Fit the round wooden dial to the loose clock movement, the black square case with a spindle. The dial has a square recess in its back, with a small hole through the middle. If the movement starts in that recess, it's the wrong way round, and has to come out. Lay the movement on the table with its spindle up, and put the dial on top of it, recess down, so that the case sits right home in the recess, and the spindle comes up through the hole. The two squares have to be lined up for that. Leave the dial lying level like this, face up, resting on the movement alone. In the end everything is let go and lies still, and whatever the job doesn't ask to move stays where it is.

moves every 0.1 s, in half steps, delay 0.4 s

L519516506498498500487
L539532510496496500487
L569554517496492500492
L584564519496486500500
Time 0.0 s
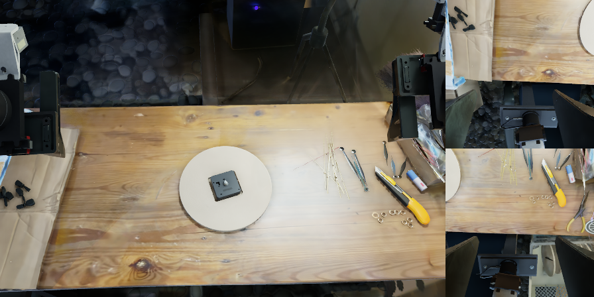C559 R572606323495590544600503506087 L433607314496590544600500508087

L597570518496480500500
L601574519496474500500
L602578521496472500500
L600584525494470499500
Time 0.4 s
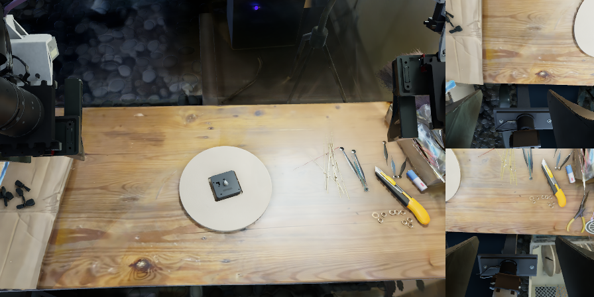C559 R572606323495590544600503506087 L441615317498592540600500506074

L600592529492470499500
L601594531490470499500
L603592531492472499500
L603592531492472499500
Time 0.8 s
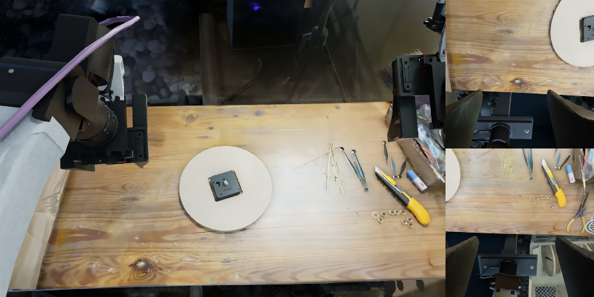C559 R572606323495590544600503506087 L460628321497593537600499510074

L604592529492474499500
L605590531494474499500
L597568536500478498500
L586548541504480496500
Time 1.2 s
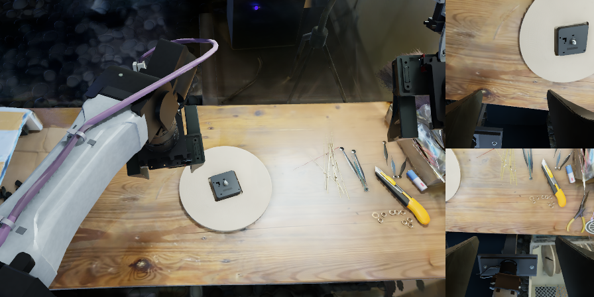C559 R572606323495590544600503506087 L478644326494595530598500519074

L564524537507482495500
L549512533508486497500
L531500525508490497500
L522492524510494497500
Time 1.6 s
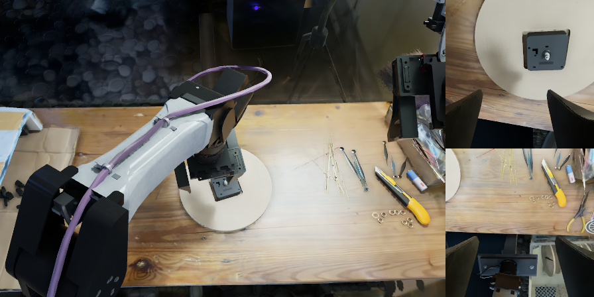C559 R572606323495590544600503506087 L494662328491597521596504526074

L514488522510496497500
L512488521508498499500
L510488519508498499500
L510488519508498499500
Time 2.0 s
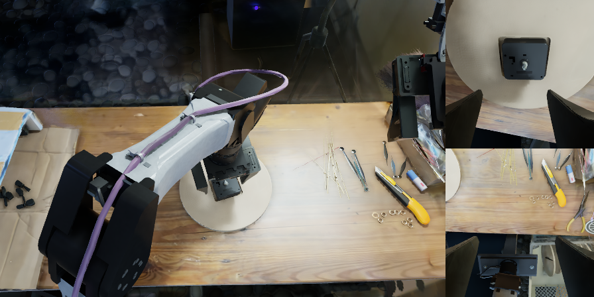C559 R572606323495590544600503506087 L500666330490598520595503532074

L507492513506498501500
L507494509
L504498504
hold
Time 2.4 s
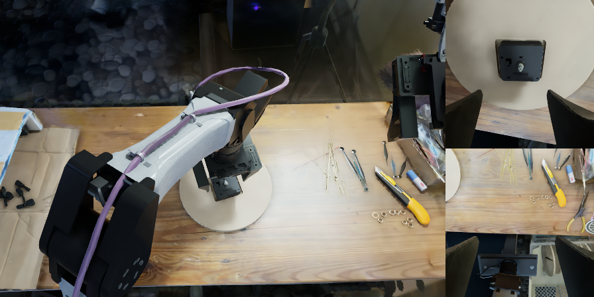C559 R572606323495590544600503506087 L501665331491597521595502533074

hold
hold
L500510502
L500518504500504500500
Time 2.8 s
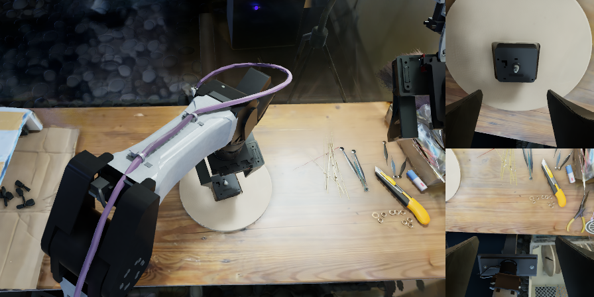C559 R572606323495590544600503506087 L501664332490597523594501533074

L497528506
L492536503496506502500
L486544499494506503500
L485548494492506503500
L483544490491506505500
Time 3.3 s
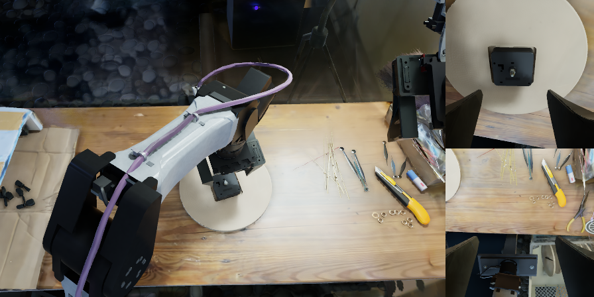C559 R572606323495590544600503506087 L502665334491596525594500533074

L481540490491504505500
L481532488492504503500
L479528488492502503500
L479522488492502503500
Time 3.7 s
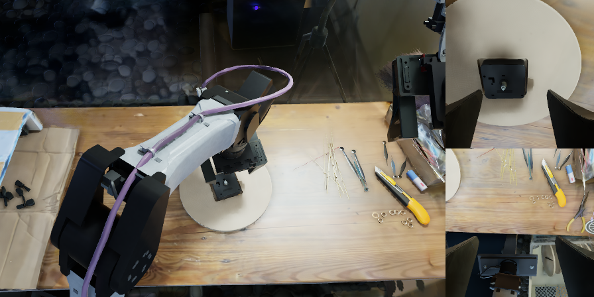C559 R572606323495590544600503506087 L504670336493596527595498532074

L479520488492502503500
L479518488492502503500
L479518488492502503500
L479518488492502503500
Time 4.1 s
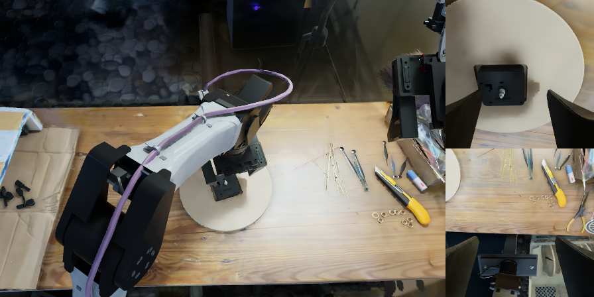C559 R572606323495590544600503506087 L504672337493596527595499531074

L479516488492502503500
L483514488494502501500
L491508491
L499502494
L504496498
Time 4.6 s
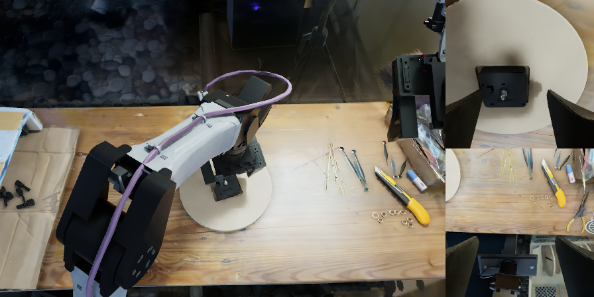C559 R572606323495590544600503506087 L503673337492596526595500531074

L504496498
L502496500
hold
hold
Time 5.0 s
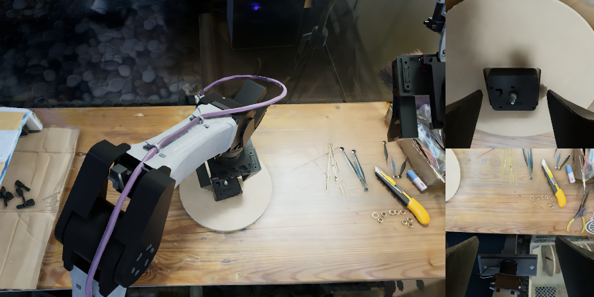C559 R572606323495590544600503506087 L501675335491597524595502530074

L500496500
L500496502
L500496500
L502494502
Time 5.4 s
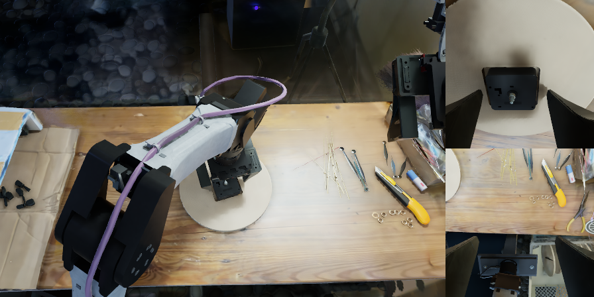C559 R572606323495590544600503506087 L501675335491597523595501530074

L502494502
L502494502
L502494502
L502496502
L502496502
L502496502
L502496502
L502496502500498500460
L502496502500498500460
L502496502500500500460
L502496502502500500460
L502496502502498500460
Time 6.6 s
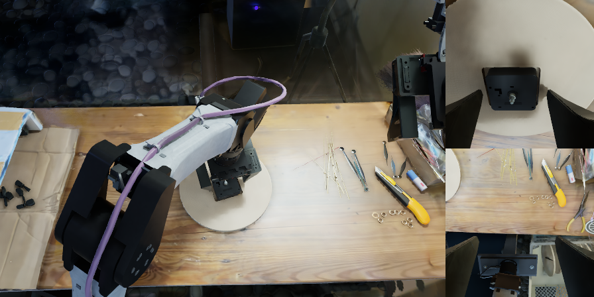C559 R572606323495590544600503506087 L501675335491597523595501530065

L500496502500498500460
L502496502
L502496502
L502496504
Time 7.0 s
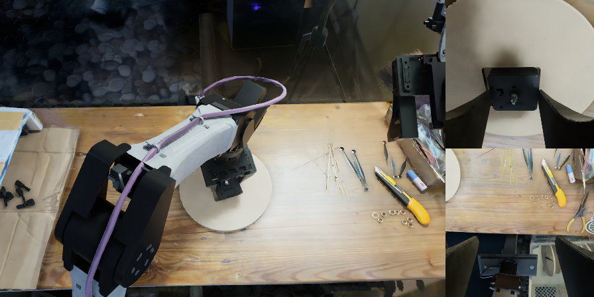C559 R572606323495590544600503506087 L501675335491597523595501530053

hold
hold
hold
hold
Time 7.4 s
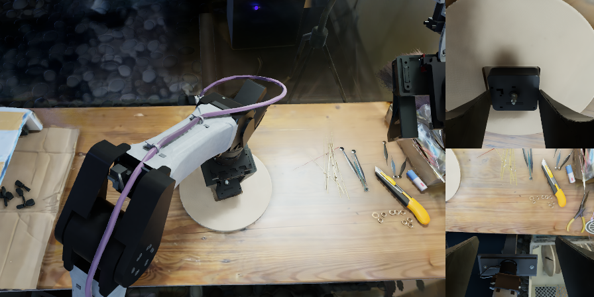C559 R572606323495590544600503506087 L501675335491597523595501530053

hold
R485518504496498500500 L500494502
R471534509492496499500 L502488504
R446562516486494497500 L502476504
R431580523484494496500 L501468506
R423596524479494494500 L498458504
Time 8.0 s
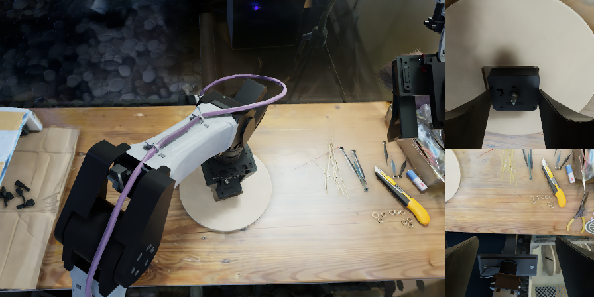C559 R572607323495590544600503506087 L501674335491597523595501530053

R421602524477496493500 L496450504
R421604524477496493500 L471454511504504498490
R421602524477496493500 L448458521504506496490
R419602524477496492500 L421472526502510498490
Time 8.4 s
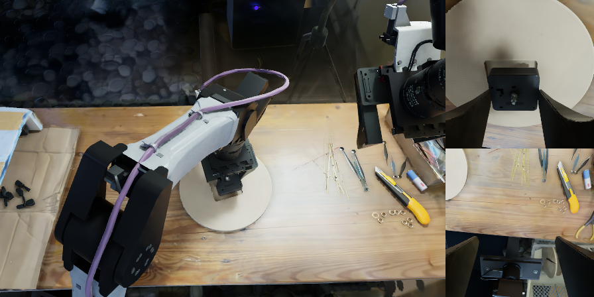C559 R562617326493592538599503513087 L502670335491597522595502530053

R417604525479496492500 L411488523500516500490
R417604523479496492500 L408500518498520502490
R419604524479496492500 L408510512496522502490
R417602525479494494500 L408512512494524501490
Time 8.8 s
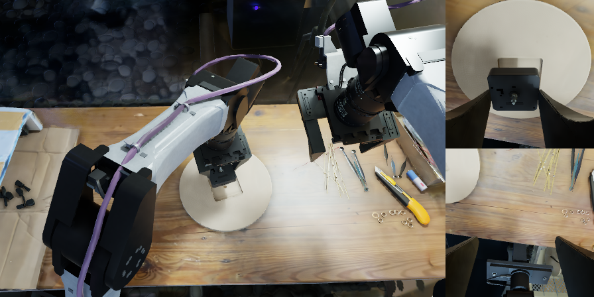C559 R548634331493597524598502520087 L496663338491597524595501532053

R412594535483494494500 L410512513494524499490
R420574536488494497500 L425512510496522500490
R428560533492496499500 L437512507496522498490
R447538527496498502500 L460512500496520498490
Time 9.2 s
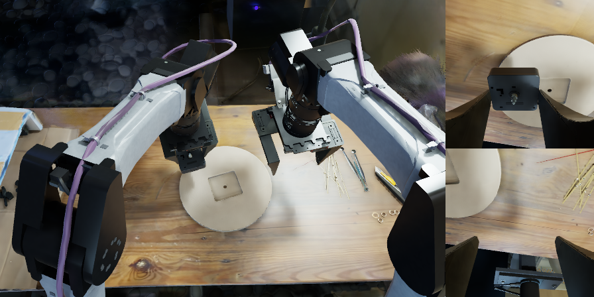C559 R534653334497600509597501525087 L480661344492596526596501529053

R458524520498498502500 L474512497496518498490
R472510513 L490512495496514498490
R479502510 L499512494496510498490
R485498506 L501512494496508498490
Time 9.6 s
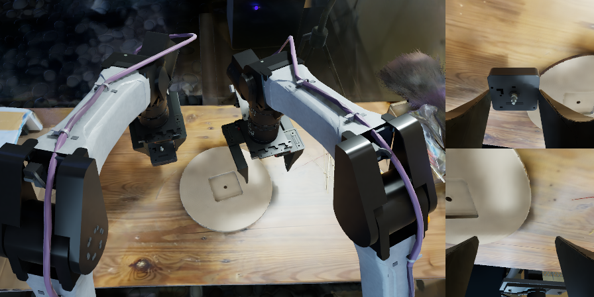C559 R523667338501600499595499530087 L467661348492596525597502524053

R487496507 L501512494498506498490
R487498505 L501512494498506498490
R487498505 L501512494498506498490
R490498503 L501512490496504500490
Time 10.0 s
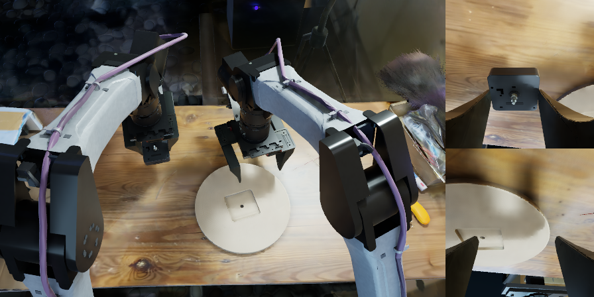C559 R520670340501600498595499531087 L464661348493597525598502520053

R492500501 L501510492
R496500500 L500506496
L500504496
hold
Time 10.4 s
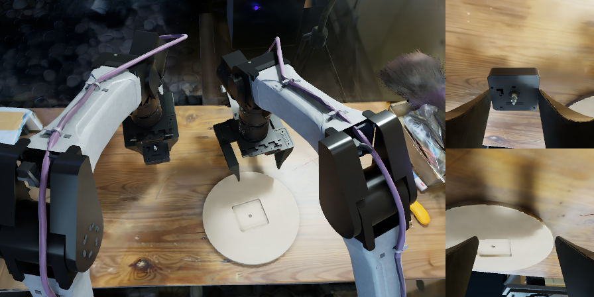C559 R519669340501600499595500530087 L464662348494597525598501518053

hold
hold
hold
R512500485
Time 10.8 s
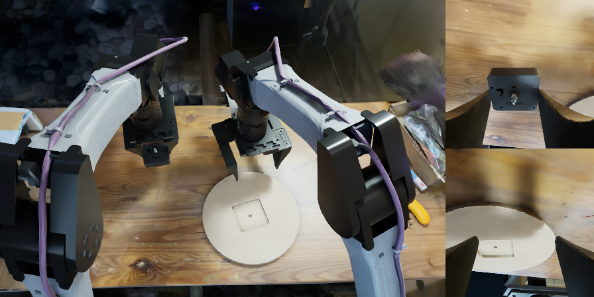C559 R518669340500600499595500530087 L464663347495597524598501517053

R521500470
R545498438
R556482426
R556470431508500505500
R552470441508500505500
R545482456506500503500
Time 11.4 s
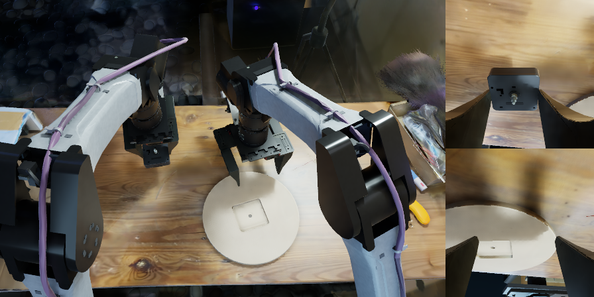C559 R520672337502600496595500530087 L464663347495597524598501517053

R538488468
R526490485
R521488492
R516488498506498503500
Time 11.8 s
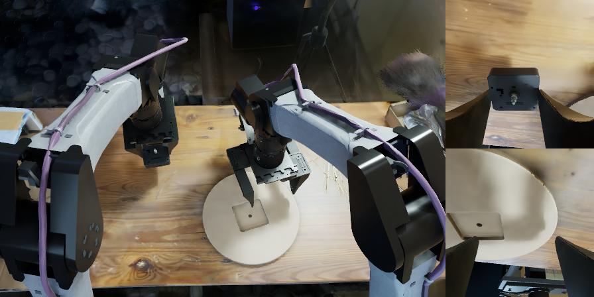C559 R527670325501600497595500530087 L464663347495597524598501517053

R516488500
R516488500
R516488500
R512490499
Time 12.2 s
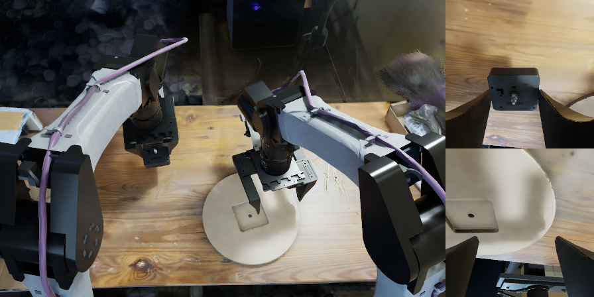C559 R529670322501600496595500530087 L464663347495597524598501517053

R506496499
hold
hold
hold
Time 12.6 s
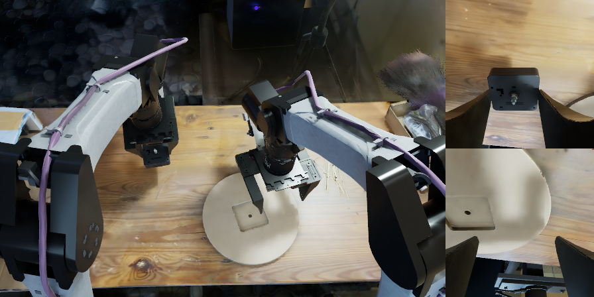C559 R530669322500600498595500530087 L464663347495597524598501517053

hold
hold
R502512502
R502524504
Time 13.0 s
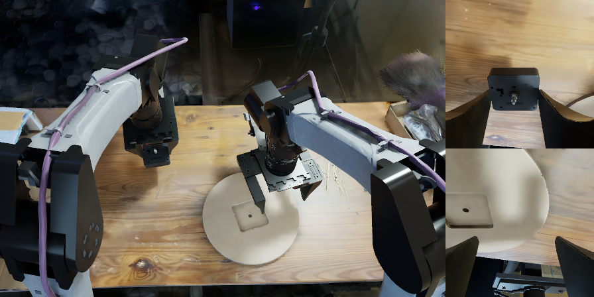C559 R531669322500600498595500531087 L464663347495597524598501517053

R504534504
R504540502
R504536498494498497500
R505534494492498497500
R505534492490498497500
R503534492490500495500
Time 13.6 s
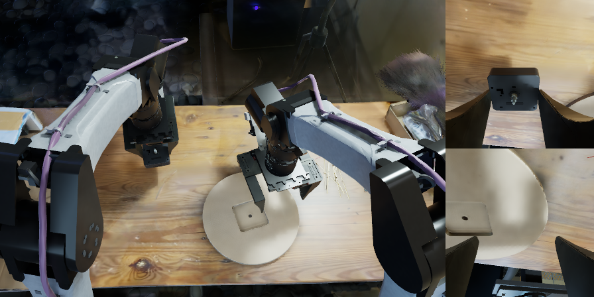C559 R531671324499600502595501530087 L464663347495597524598501517053

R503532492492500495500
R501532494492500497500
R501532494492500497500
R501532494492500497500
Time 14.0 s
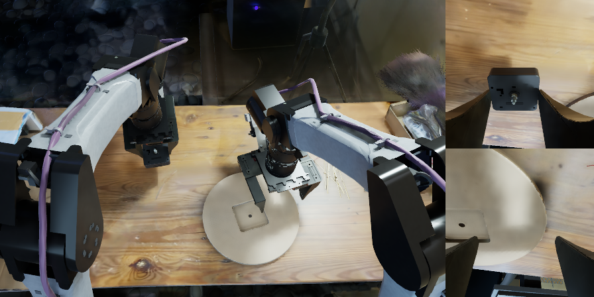C559 R531673324498600502595501531087 L464663347495597524598501517053

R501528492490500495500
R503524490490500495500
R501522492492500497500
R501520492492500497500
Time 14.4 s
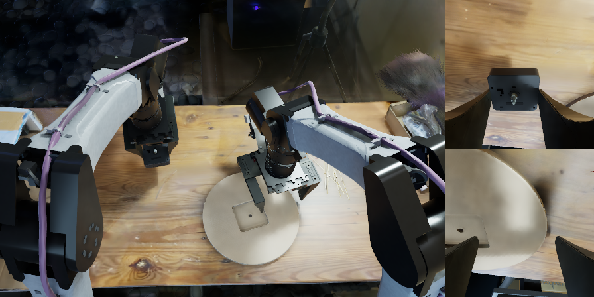C559 R531675325498600502595501531087 L464663347495597524598501517053

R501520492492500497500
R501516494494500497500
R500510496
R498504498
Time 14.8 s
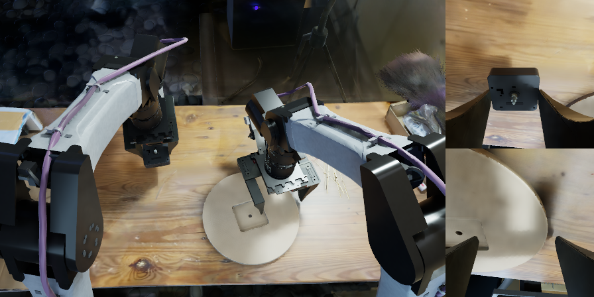C559 R531676324499600502595501531087 L464663347495597524598501517053

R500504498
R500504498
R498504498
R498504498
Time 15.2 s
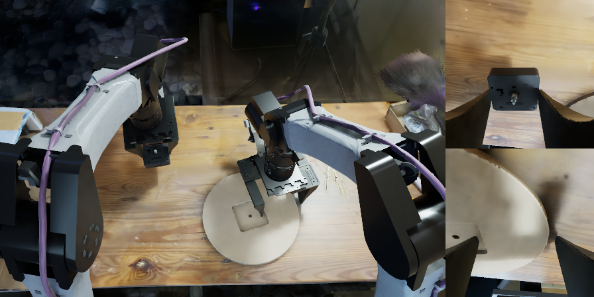C559 R531678324499600499595501531087 L464663347495597524598501517053

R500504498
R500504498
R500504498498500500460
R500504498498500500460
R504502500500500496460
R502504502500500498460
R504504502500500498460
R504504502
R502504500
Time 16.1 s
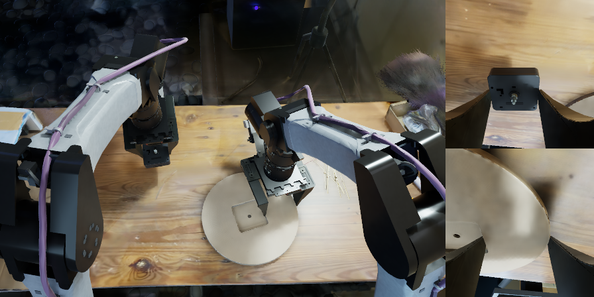C559 R531678323498600498595502531070 L464663347495597524598501517053

R502504500
R502504500
R504504500
R504504502
R502504500
R502504500
R502492500 L512500505500502500490
R504482500 L523502510
R508458501513504507490 L540502520500504500490
R512434501524508517490 L559504528500506498490
R518420500537510526490 L571512534498508500490
R517412510549514533490 L571526530494506501490
R513416509550512539490 L571530530492506501490
R512426499546512539490 L569526529494506501490
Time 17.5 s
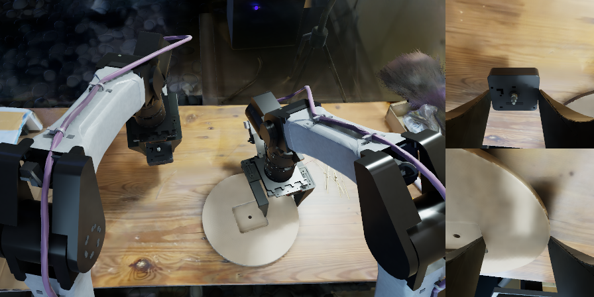C559 R532678322498600498595502531070 L468661349496596526599500516053

R510434497544510541490 L569524531496504502490
R506434497546508541490 L569524531496504502490
R504434498548508541490 L565530531496504504490
R502436498548508541490 L561536529496504504490
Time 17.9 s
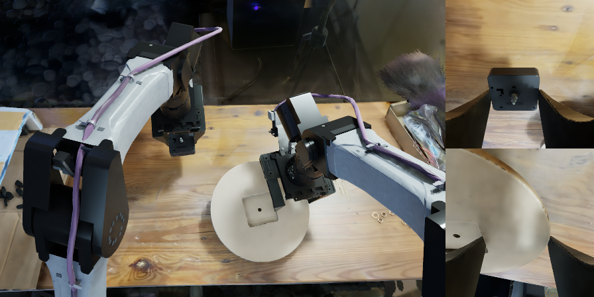C559 R536669322485597522596509525070 L479661354498596526599499510053

R502440500546508541490 L548546523495502506490
R500442498546508543490 L536552520495502506490
R500444500546508543490 L521556514495500506490
R498444498546508545490 L511556511495500506490
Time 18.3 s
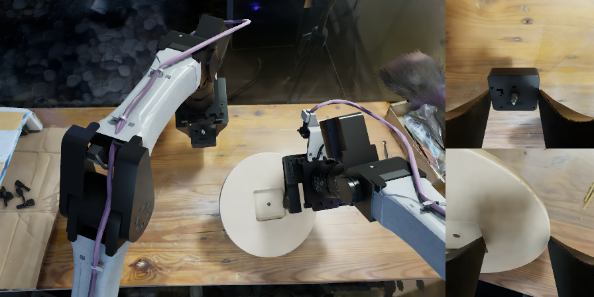C559 R540664322472585545595520522070 L490661359500596527600498506053

R496448498546506545490 L507556511495498506490
R496452496544506545490 L507558511497498506490
R492456495538504540490 L505558509495498506490
R492460495530502535490 L504554504495500506490
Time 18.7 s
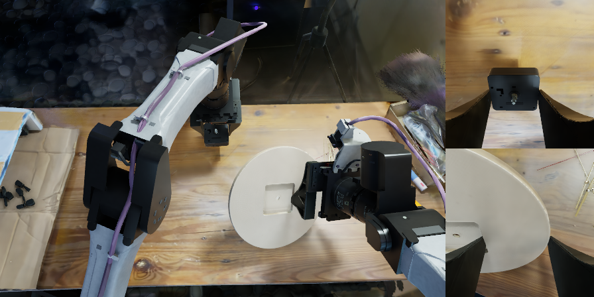C559 R543660322462565566592531522070 L496666361501597526600498505053

R490464495523500529490 L500552500493500507490
R492466497518500524490 L500550498493500507490
R490466499514498518490 L498550496493500507490
R492464501511498511490 L498546496493500507490
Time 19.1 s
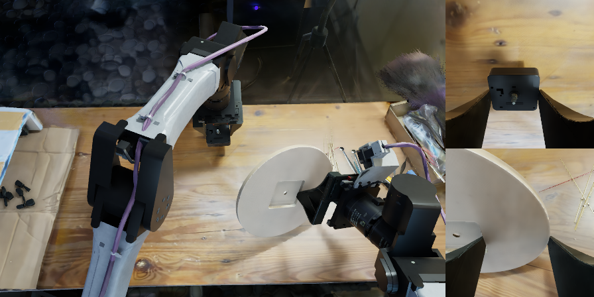C559 R545657323457540581587542525070 L497669363501596527600497505053

R494466501509498509490 L499544494491500507490
R496466504511498507490 L497546492491500507490
R496466504511498507490 L497544492491500507490
R496472504510498505490 L497542492491500507490
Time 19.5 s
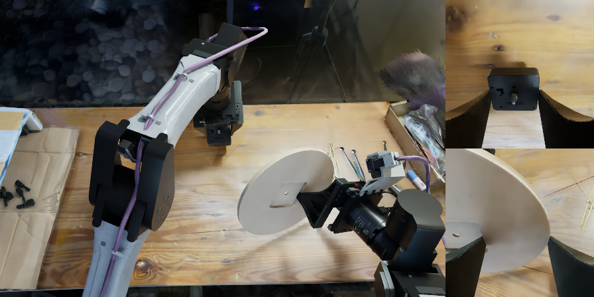C559 R545657322455532583584548527070 L497670364502596528600497505053

R498482502506500503490 L497538492493500507490
R500488502 L498522496495500506490
R502492502 L498506498
R502496502
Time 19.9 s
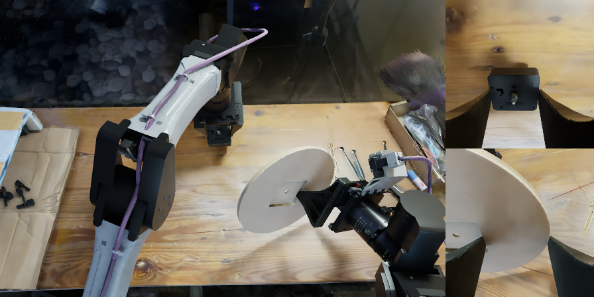C559 R544654322454529584582549528070 L497672364501596527600498505053

R502498502
R502498502
hold
L502496502
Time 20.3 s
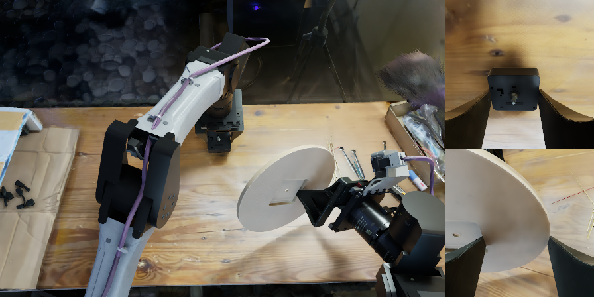C559 R544653322453527584582550529070 L497676363499597524600500505053

L502496502
L502498504
L502498504
L502498504
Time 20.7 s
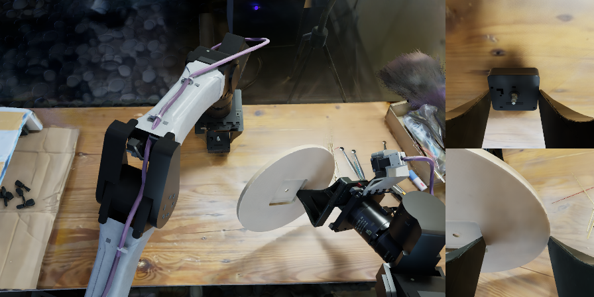C559 R544653322453527584582550529070 L497676363498597524600501505053

L502496502
hold
hold
hold
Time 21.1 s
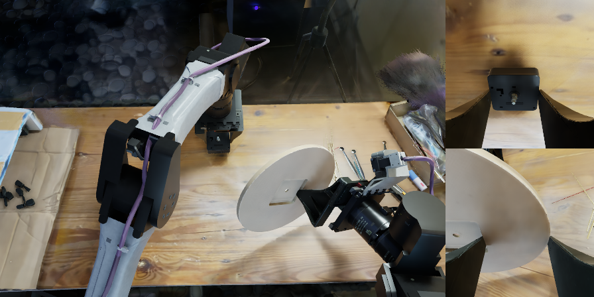C559 R544653322453527584582550529070 L497676363498597524600501505053

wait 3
L500498500502500500520
L500498502502500500520
L500498500500500500517
hold
hold
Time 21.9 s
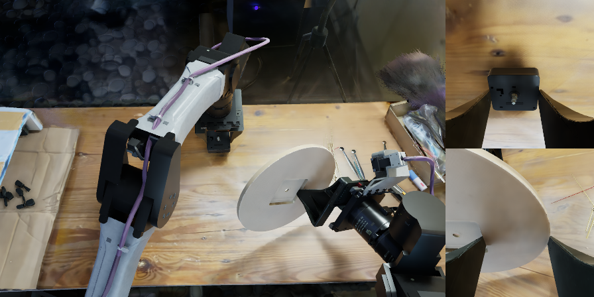C559 R544653322454527584582550529070 L497676363498597524600501505054

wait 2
L502488502
L503476506
L500452498502502498500
L497440488
L505424468505518492500
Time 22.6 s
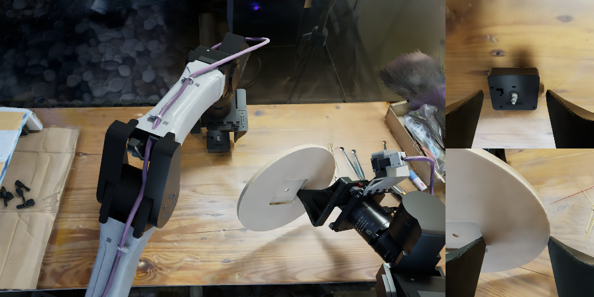C559 R544653322454527584582550529070 L497676363498597524600501505072

L520394466514532481500
L531378457521546474500
L536384447519554472500
L536404442513558473500
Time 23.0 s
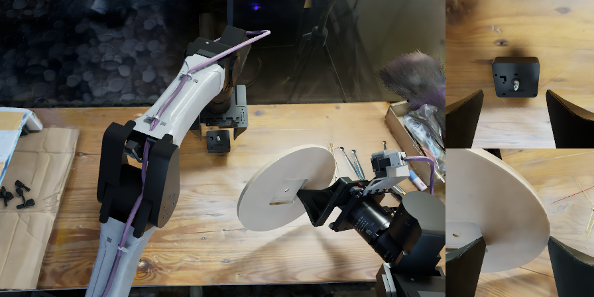C559 R544653322454527584582550529070 L497671362497597522600502505072

L535420437511560475500
L537424440511560473500
L539418438513560473500
L541412438515562471500
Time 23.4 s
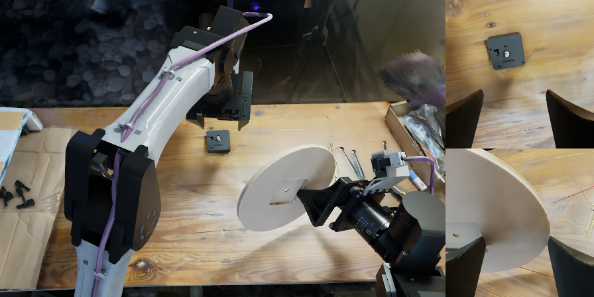C559 R544653322454527584582550529070 L500653358512593533599492487072

L541412438515562469500
L541414436515562469500
L539416434515562471500
L540418428513564473500
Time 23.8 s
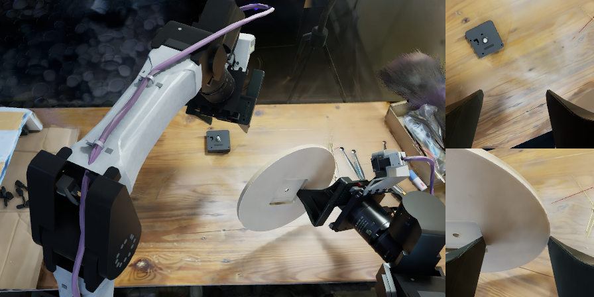C559 R544653322454527584582550529070 L504641351531589534591483462072

L542412426515564471500
L557414420515560473500
L566414406514554477500
L572452409507542491500
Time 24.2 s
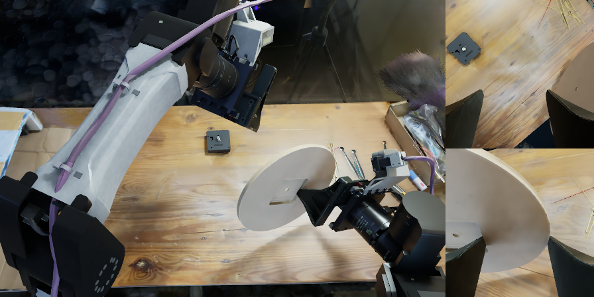C559 R544653322454527585582550529070 L508628344550581530575476439072

L571490421500530502500
L554520449495518508500
L535538478493510511500
L518542498493504511500
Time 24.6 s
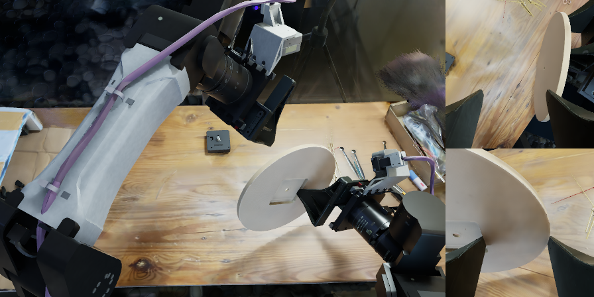C559 R544653322454527585582550529070 L517620332562577517555473421072

L512540501493502511500
L508522499495502506500
L506506499
hold
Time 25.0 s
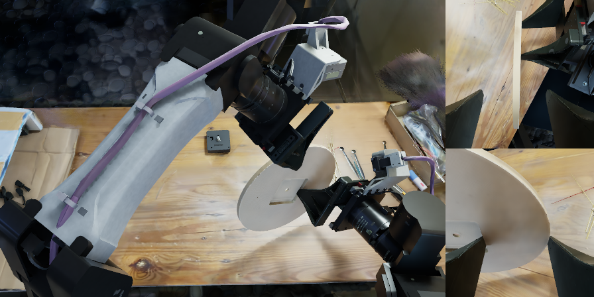C559 R544653322454527585582550529070 L526622324561579509547474416072

hold
L502502498
L502504496
L502504498
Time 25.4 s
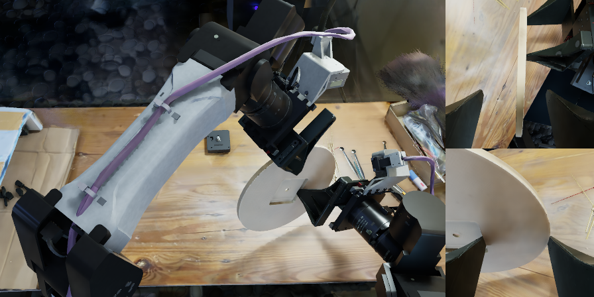C559 R544653322454527585582550529070 L526625324558581508548474416072

L502502498
L502502498
hold
L502498496
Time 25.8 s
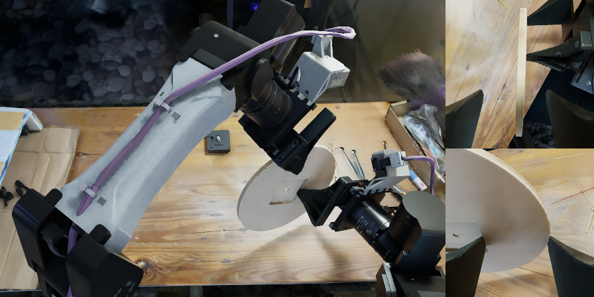C559 R544653322454527585582550529070 L526625324558581508548474416072

L502498496
L502498498
hold
hold
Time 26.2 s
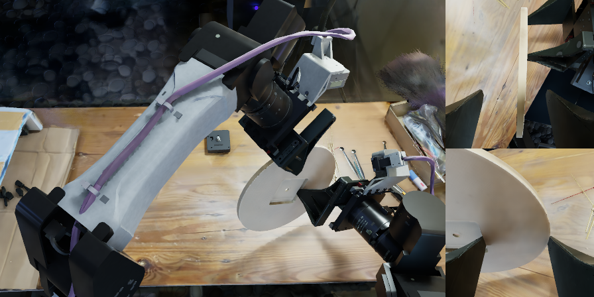C559 R544653322454527585582550529070 L526626324557582507548474416072

hold
hold
L501500494500500500460
L503500488500500500460
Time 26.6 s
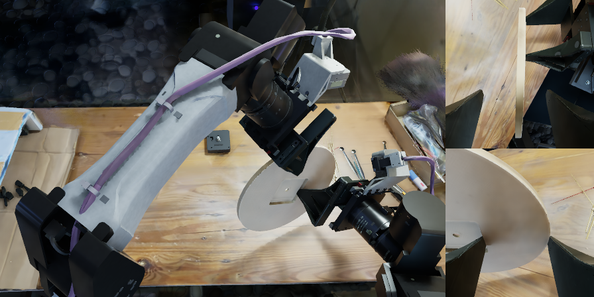C559 R544653322454527585582550529070 L527626324558581507547473416072

L503502486500500500460
L501502488500500500468
L497502490500498502476
L495500493502498502493
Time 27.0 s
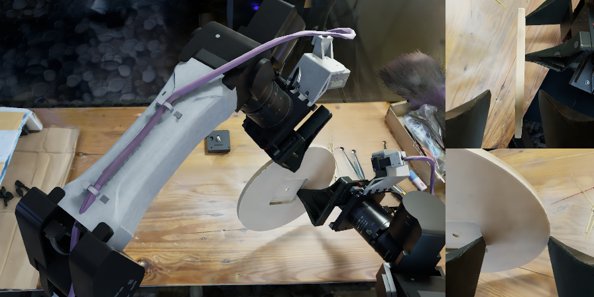C559 R544653322454527585582550529070 L527626324558581506547473416044

L495500493502498502493
L495500493502498502493
L495500493
L496500496
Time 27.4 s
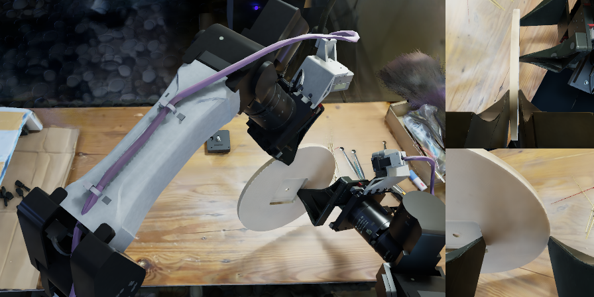C559 R544653322454527585582549529070 L528626323559581506546473416008

L496500498
hold
hold
hold
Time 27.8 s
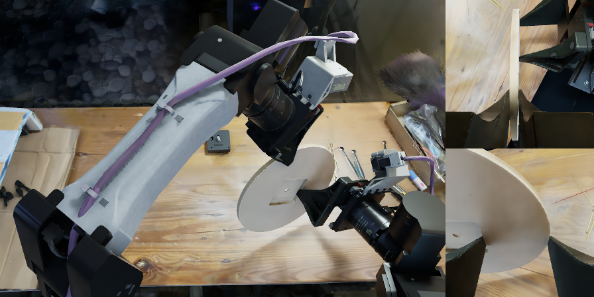C559 R544653322453527584582549530070 L528626323559581506546473416008

hold
hold
R500500502500500500518
R500500500500500500518
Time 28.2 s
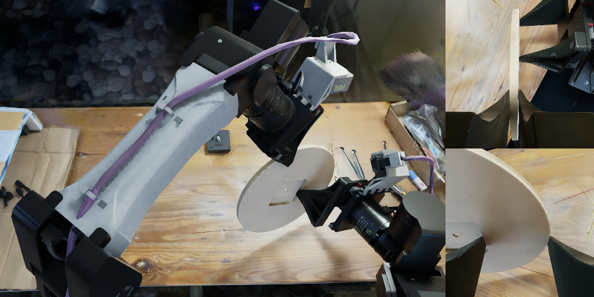C559 R544653322453527584582550530070 L527626322558581507547473416008

R500500500500500500515
R501512494 L502494500
R501514494 L506492501
R501514494 L506492501
R501514494 L504492500
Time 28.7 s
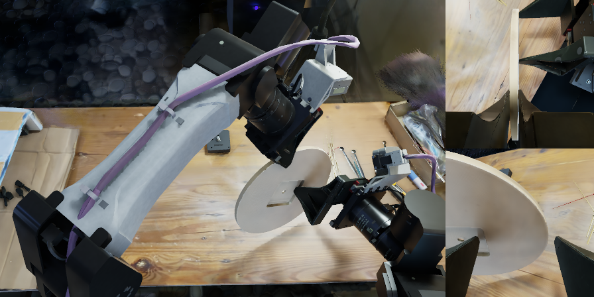C559 R544651323453525585582549531086 L527627322556582507548475416008

R503512488 L501486506506506499493
R506508483 L497482510514510501493
R515498473 L492474521525518507493
R520492466 L486468533539526512493
R533476469 L482470540549530515493
R543460478504490498500 L475478542554534518493
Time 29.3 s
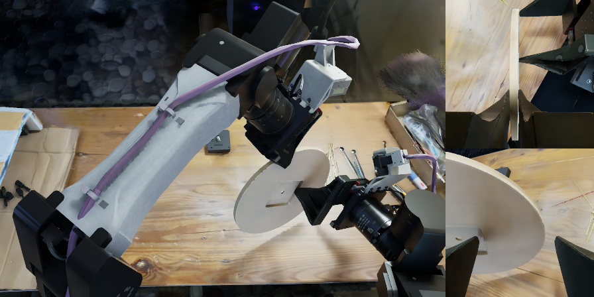C559 R544651322454526585582549529086 L526627322556583507548475416008

R551440489508488497500 L470482541556534518493
R551428495515482496500 L464482538561534516493
R549432493513480493500 L456494532560534518493
R547436493513478493500 L453504527558534518493
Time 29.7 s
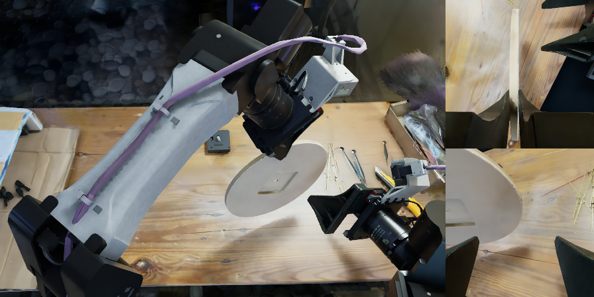C559 R551651317459529586582552522086 L524624325553584512539489409008

R541440496517480492500 L451516527558534518493
R534444498519480490500 L449520529559532516493
R520458498517482492500 L444524530557532516493
R514464501517484490500 L438526532557530514493
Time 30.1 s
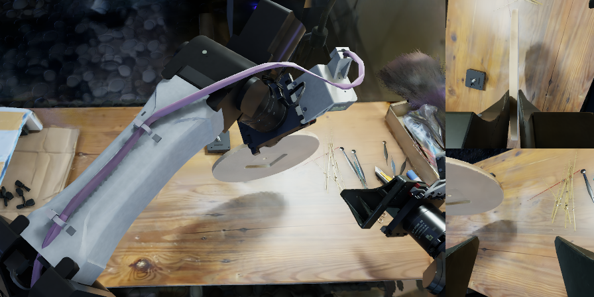C559 R563643316460531586582555519086 L521623330553581527524516404008

R504474500515486492500 L436532535557528512493
R500482502511490493500 L439536530557530510493
R496486502509492495500 L443540526555532508493
R496488502506492497500 L445544522554534506493
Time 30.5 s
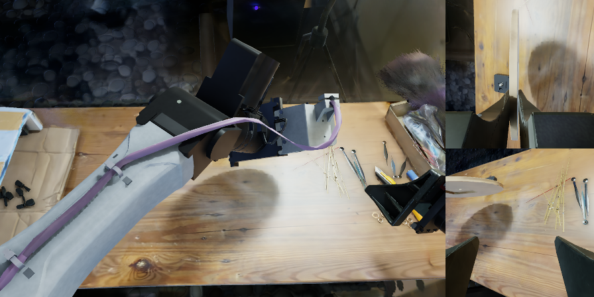C559 R570637316457529585581554522086 L516627332557573539507542410008

R496488502506494497500 L450552521554536502493
R498488502506494497500 L452558519554538500493
R496492502506494499500 L456566515552538500493
R498494502504496498500 L461570512551540497493
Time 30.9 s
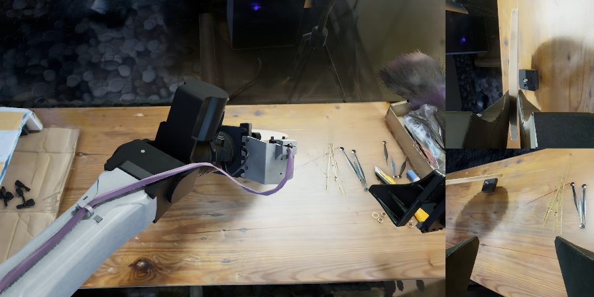C559 R571636316455528585582552526086 L506635337562560551497566425008

L467582511547540495493
L469598505543540494493
L478592498533538493493
L485582490527534495493
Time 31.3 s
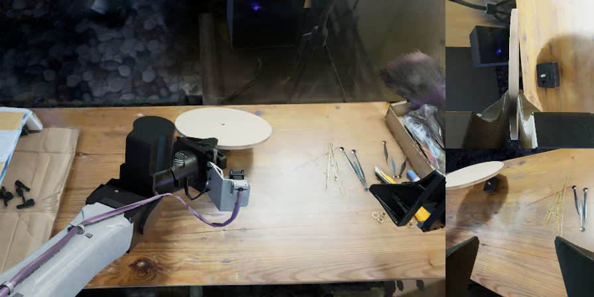C559 R570634316454527585581551529086 L497643341572540557493586449008

L493556487521528496493
L495540487516522498493
L497522490510514499493
L497512494508508501493
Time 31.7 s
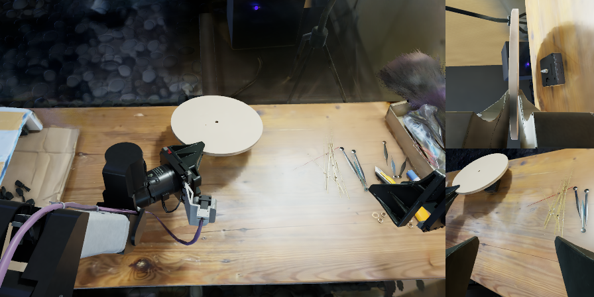C559 R570634316453526584581550529086 L491656345582522553492596473008

L496506498508504501493
L494506499508502503493
L492510501
L492510501
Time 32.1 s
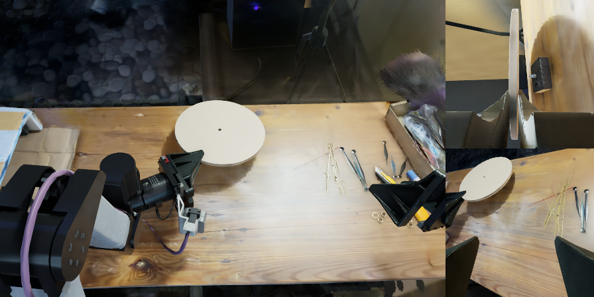C559 R570634316453526584581550530086 L491661344587516546493598479008

L492508501
L496504502
hold
hold
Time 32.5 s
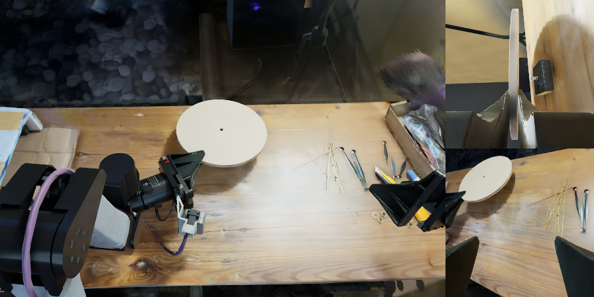C559 R570634316453526584581550530086 L491661344588515545493598481008

hold
hold
hold
hold
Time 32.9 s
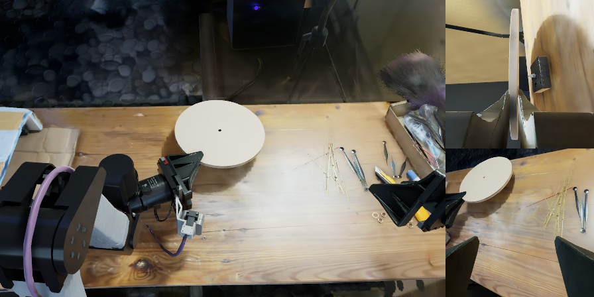C559 R570634316453526584581550530086 L491662344588516545492598482008

L496508498
L494514495
L494518495
L497518494
L499516494
L498514496
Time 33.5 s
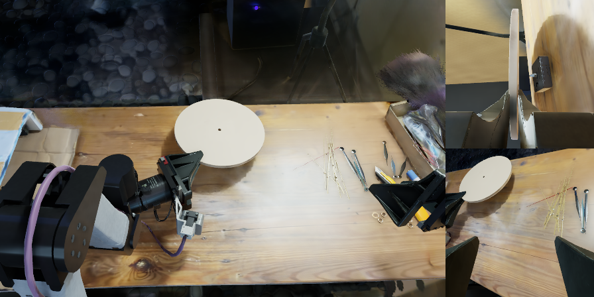C559 R570634316453526584581550530086 L490662344588515546492598483008

L500516496
L500514496
L500514496
L500510498
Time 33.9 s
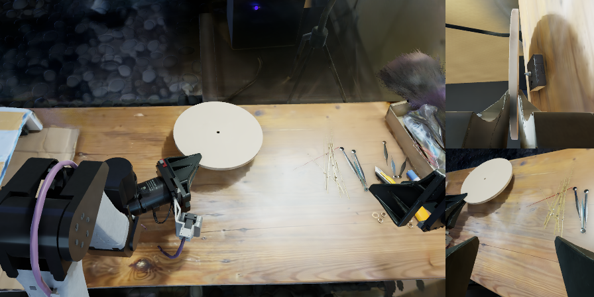C559 R570634316453526584581550530086 L490664344588515546492598483008

L500506498
hold
hold
hold
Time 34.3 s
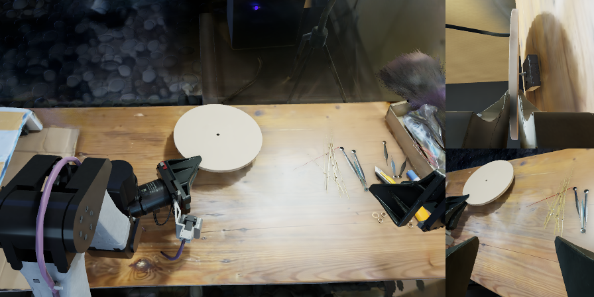C559 R570634316453526584581550530086 L490666344588515546492598483008

hold
L500498500
L502498500
hold
L502500500
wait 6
L502498500
hold
hold
L500498500
L498500500
hold
hold
hold
hold
L500502500
L502506502
L502508502
L502512502
L500512502
L500510504
L500506504
L500506504
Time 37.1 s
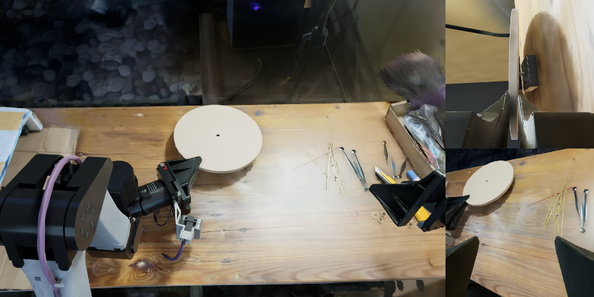C559 R570634316453526585581550529086 L490667344588515546492598483008

L500504504
L500506504
L500504504
L500504504
L500504504
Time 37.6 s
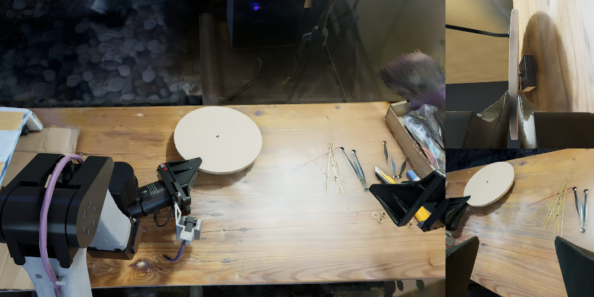C559 R570634316453526585581550529086 L490668343588515546492598482008

L500502504
L500502504
hold
hold
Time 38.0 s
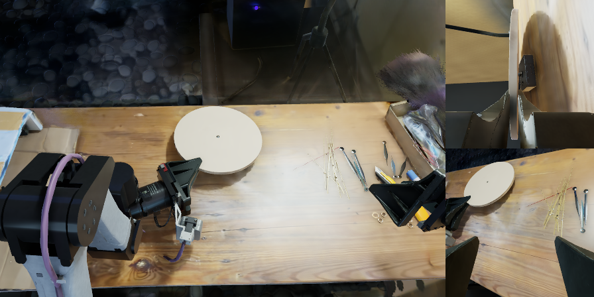C559 R570634316453526585581550529086 L490668343588515546492598483008

hold
hold
hold
hold
L500500502496500502533
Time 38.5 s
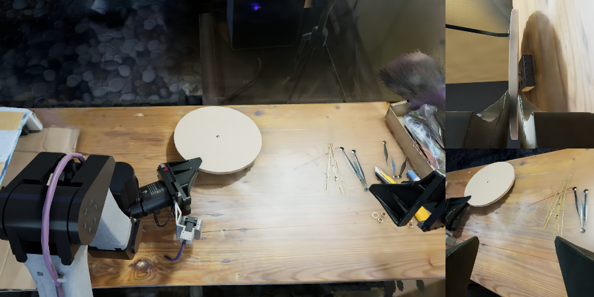C559 R570634316453526585581550529086 L490668344588515546492598483008

L500502502489500505533
L502500502487500507524
L502494502489500509500
L502494502491500509500
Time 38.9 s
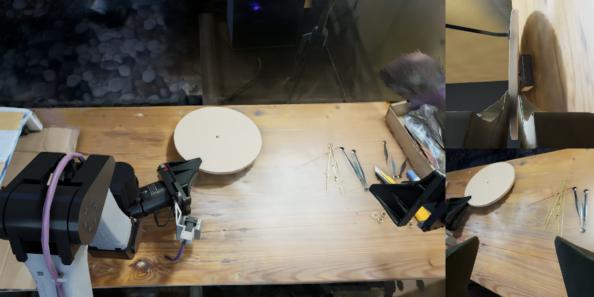C559 R570634316453526585581550529086 L489669344588516546492598482012

L502494502491500509500
L499492492497500506500
L494488483
L487492466
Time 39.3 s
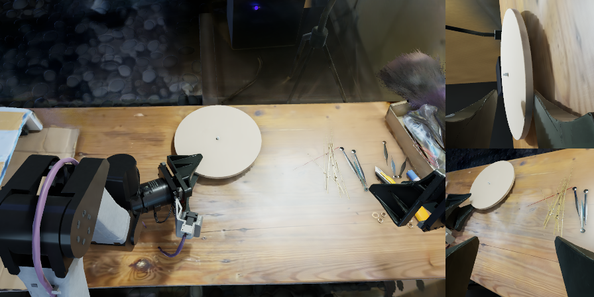C559 R570634316453526585581550529086 L489671344587524543488595471040

L479496450
L476480443498496502500
L474460445500490500500
L481444456502488498500
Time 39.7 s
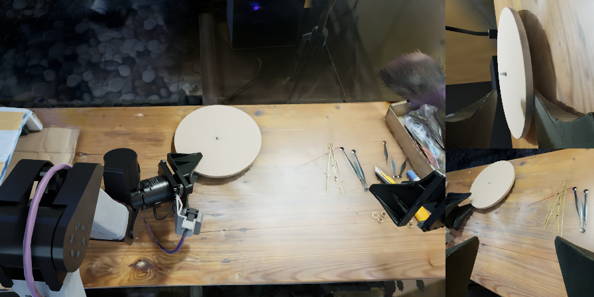C559 R570634316453526585581550529086 L489670344586527543486594469040

L480452466496484500500
L481474472490484499500
L484486478490486499500
L488508481486490499500
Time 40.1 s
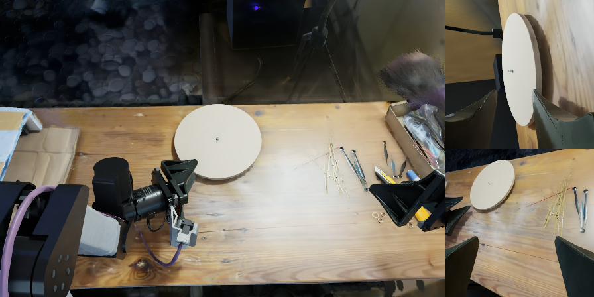C559 R570634316453526585581550529086 L487665338585527545485595472040

L492518481486492499500
L494520481488494497500
L494520479488496497500
L496518481490496497500
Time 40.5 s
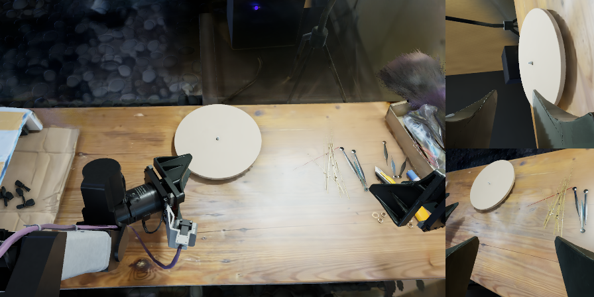C559 R570634316453526585581550529086 L485656336582526551486595474040

L496518481490498499500
L497512486492498499500
L499504492
L499504494
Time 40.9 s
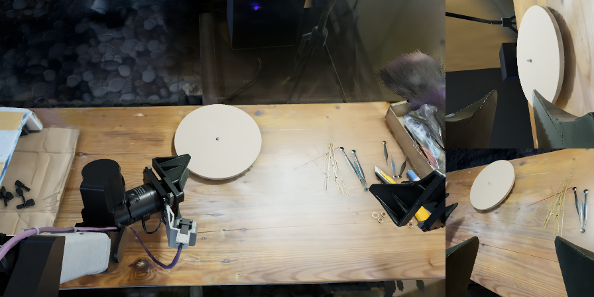C559 R570634316453526585581550529086 L484657336581527552487595471040

L498506496
L500504498
hold
hold
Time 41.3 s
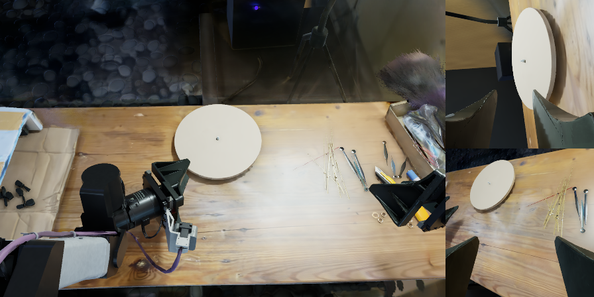C559 R570634316453526585581550529086 L484658334581528552488594469040

hold
hold
hold
hold
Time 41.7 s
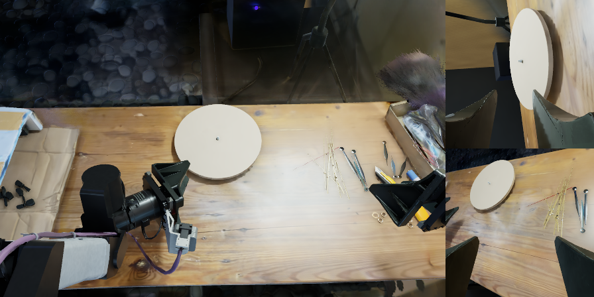C559 R570634316453526585581550529086 L484659334581528551488594467040

hold
hold
hold
hold
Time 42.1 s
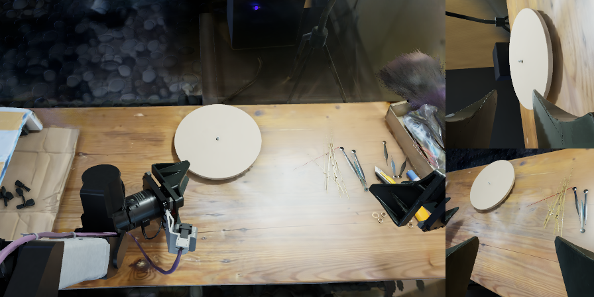C559 R570634316453526585581550529086 L484659334581528551488594467040

hold
hold
hold
hold
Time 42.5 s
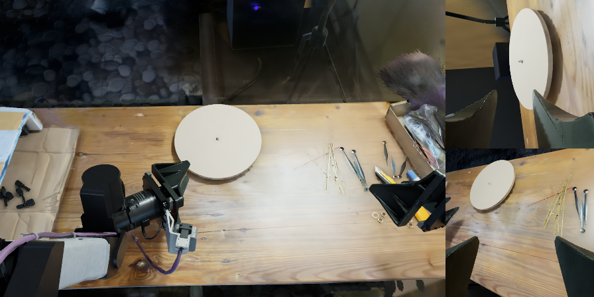C559 R571634316453526585581550529086 L484659334581528551488594467040

done
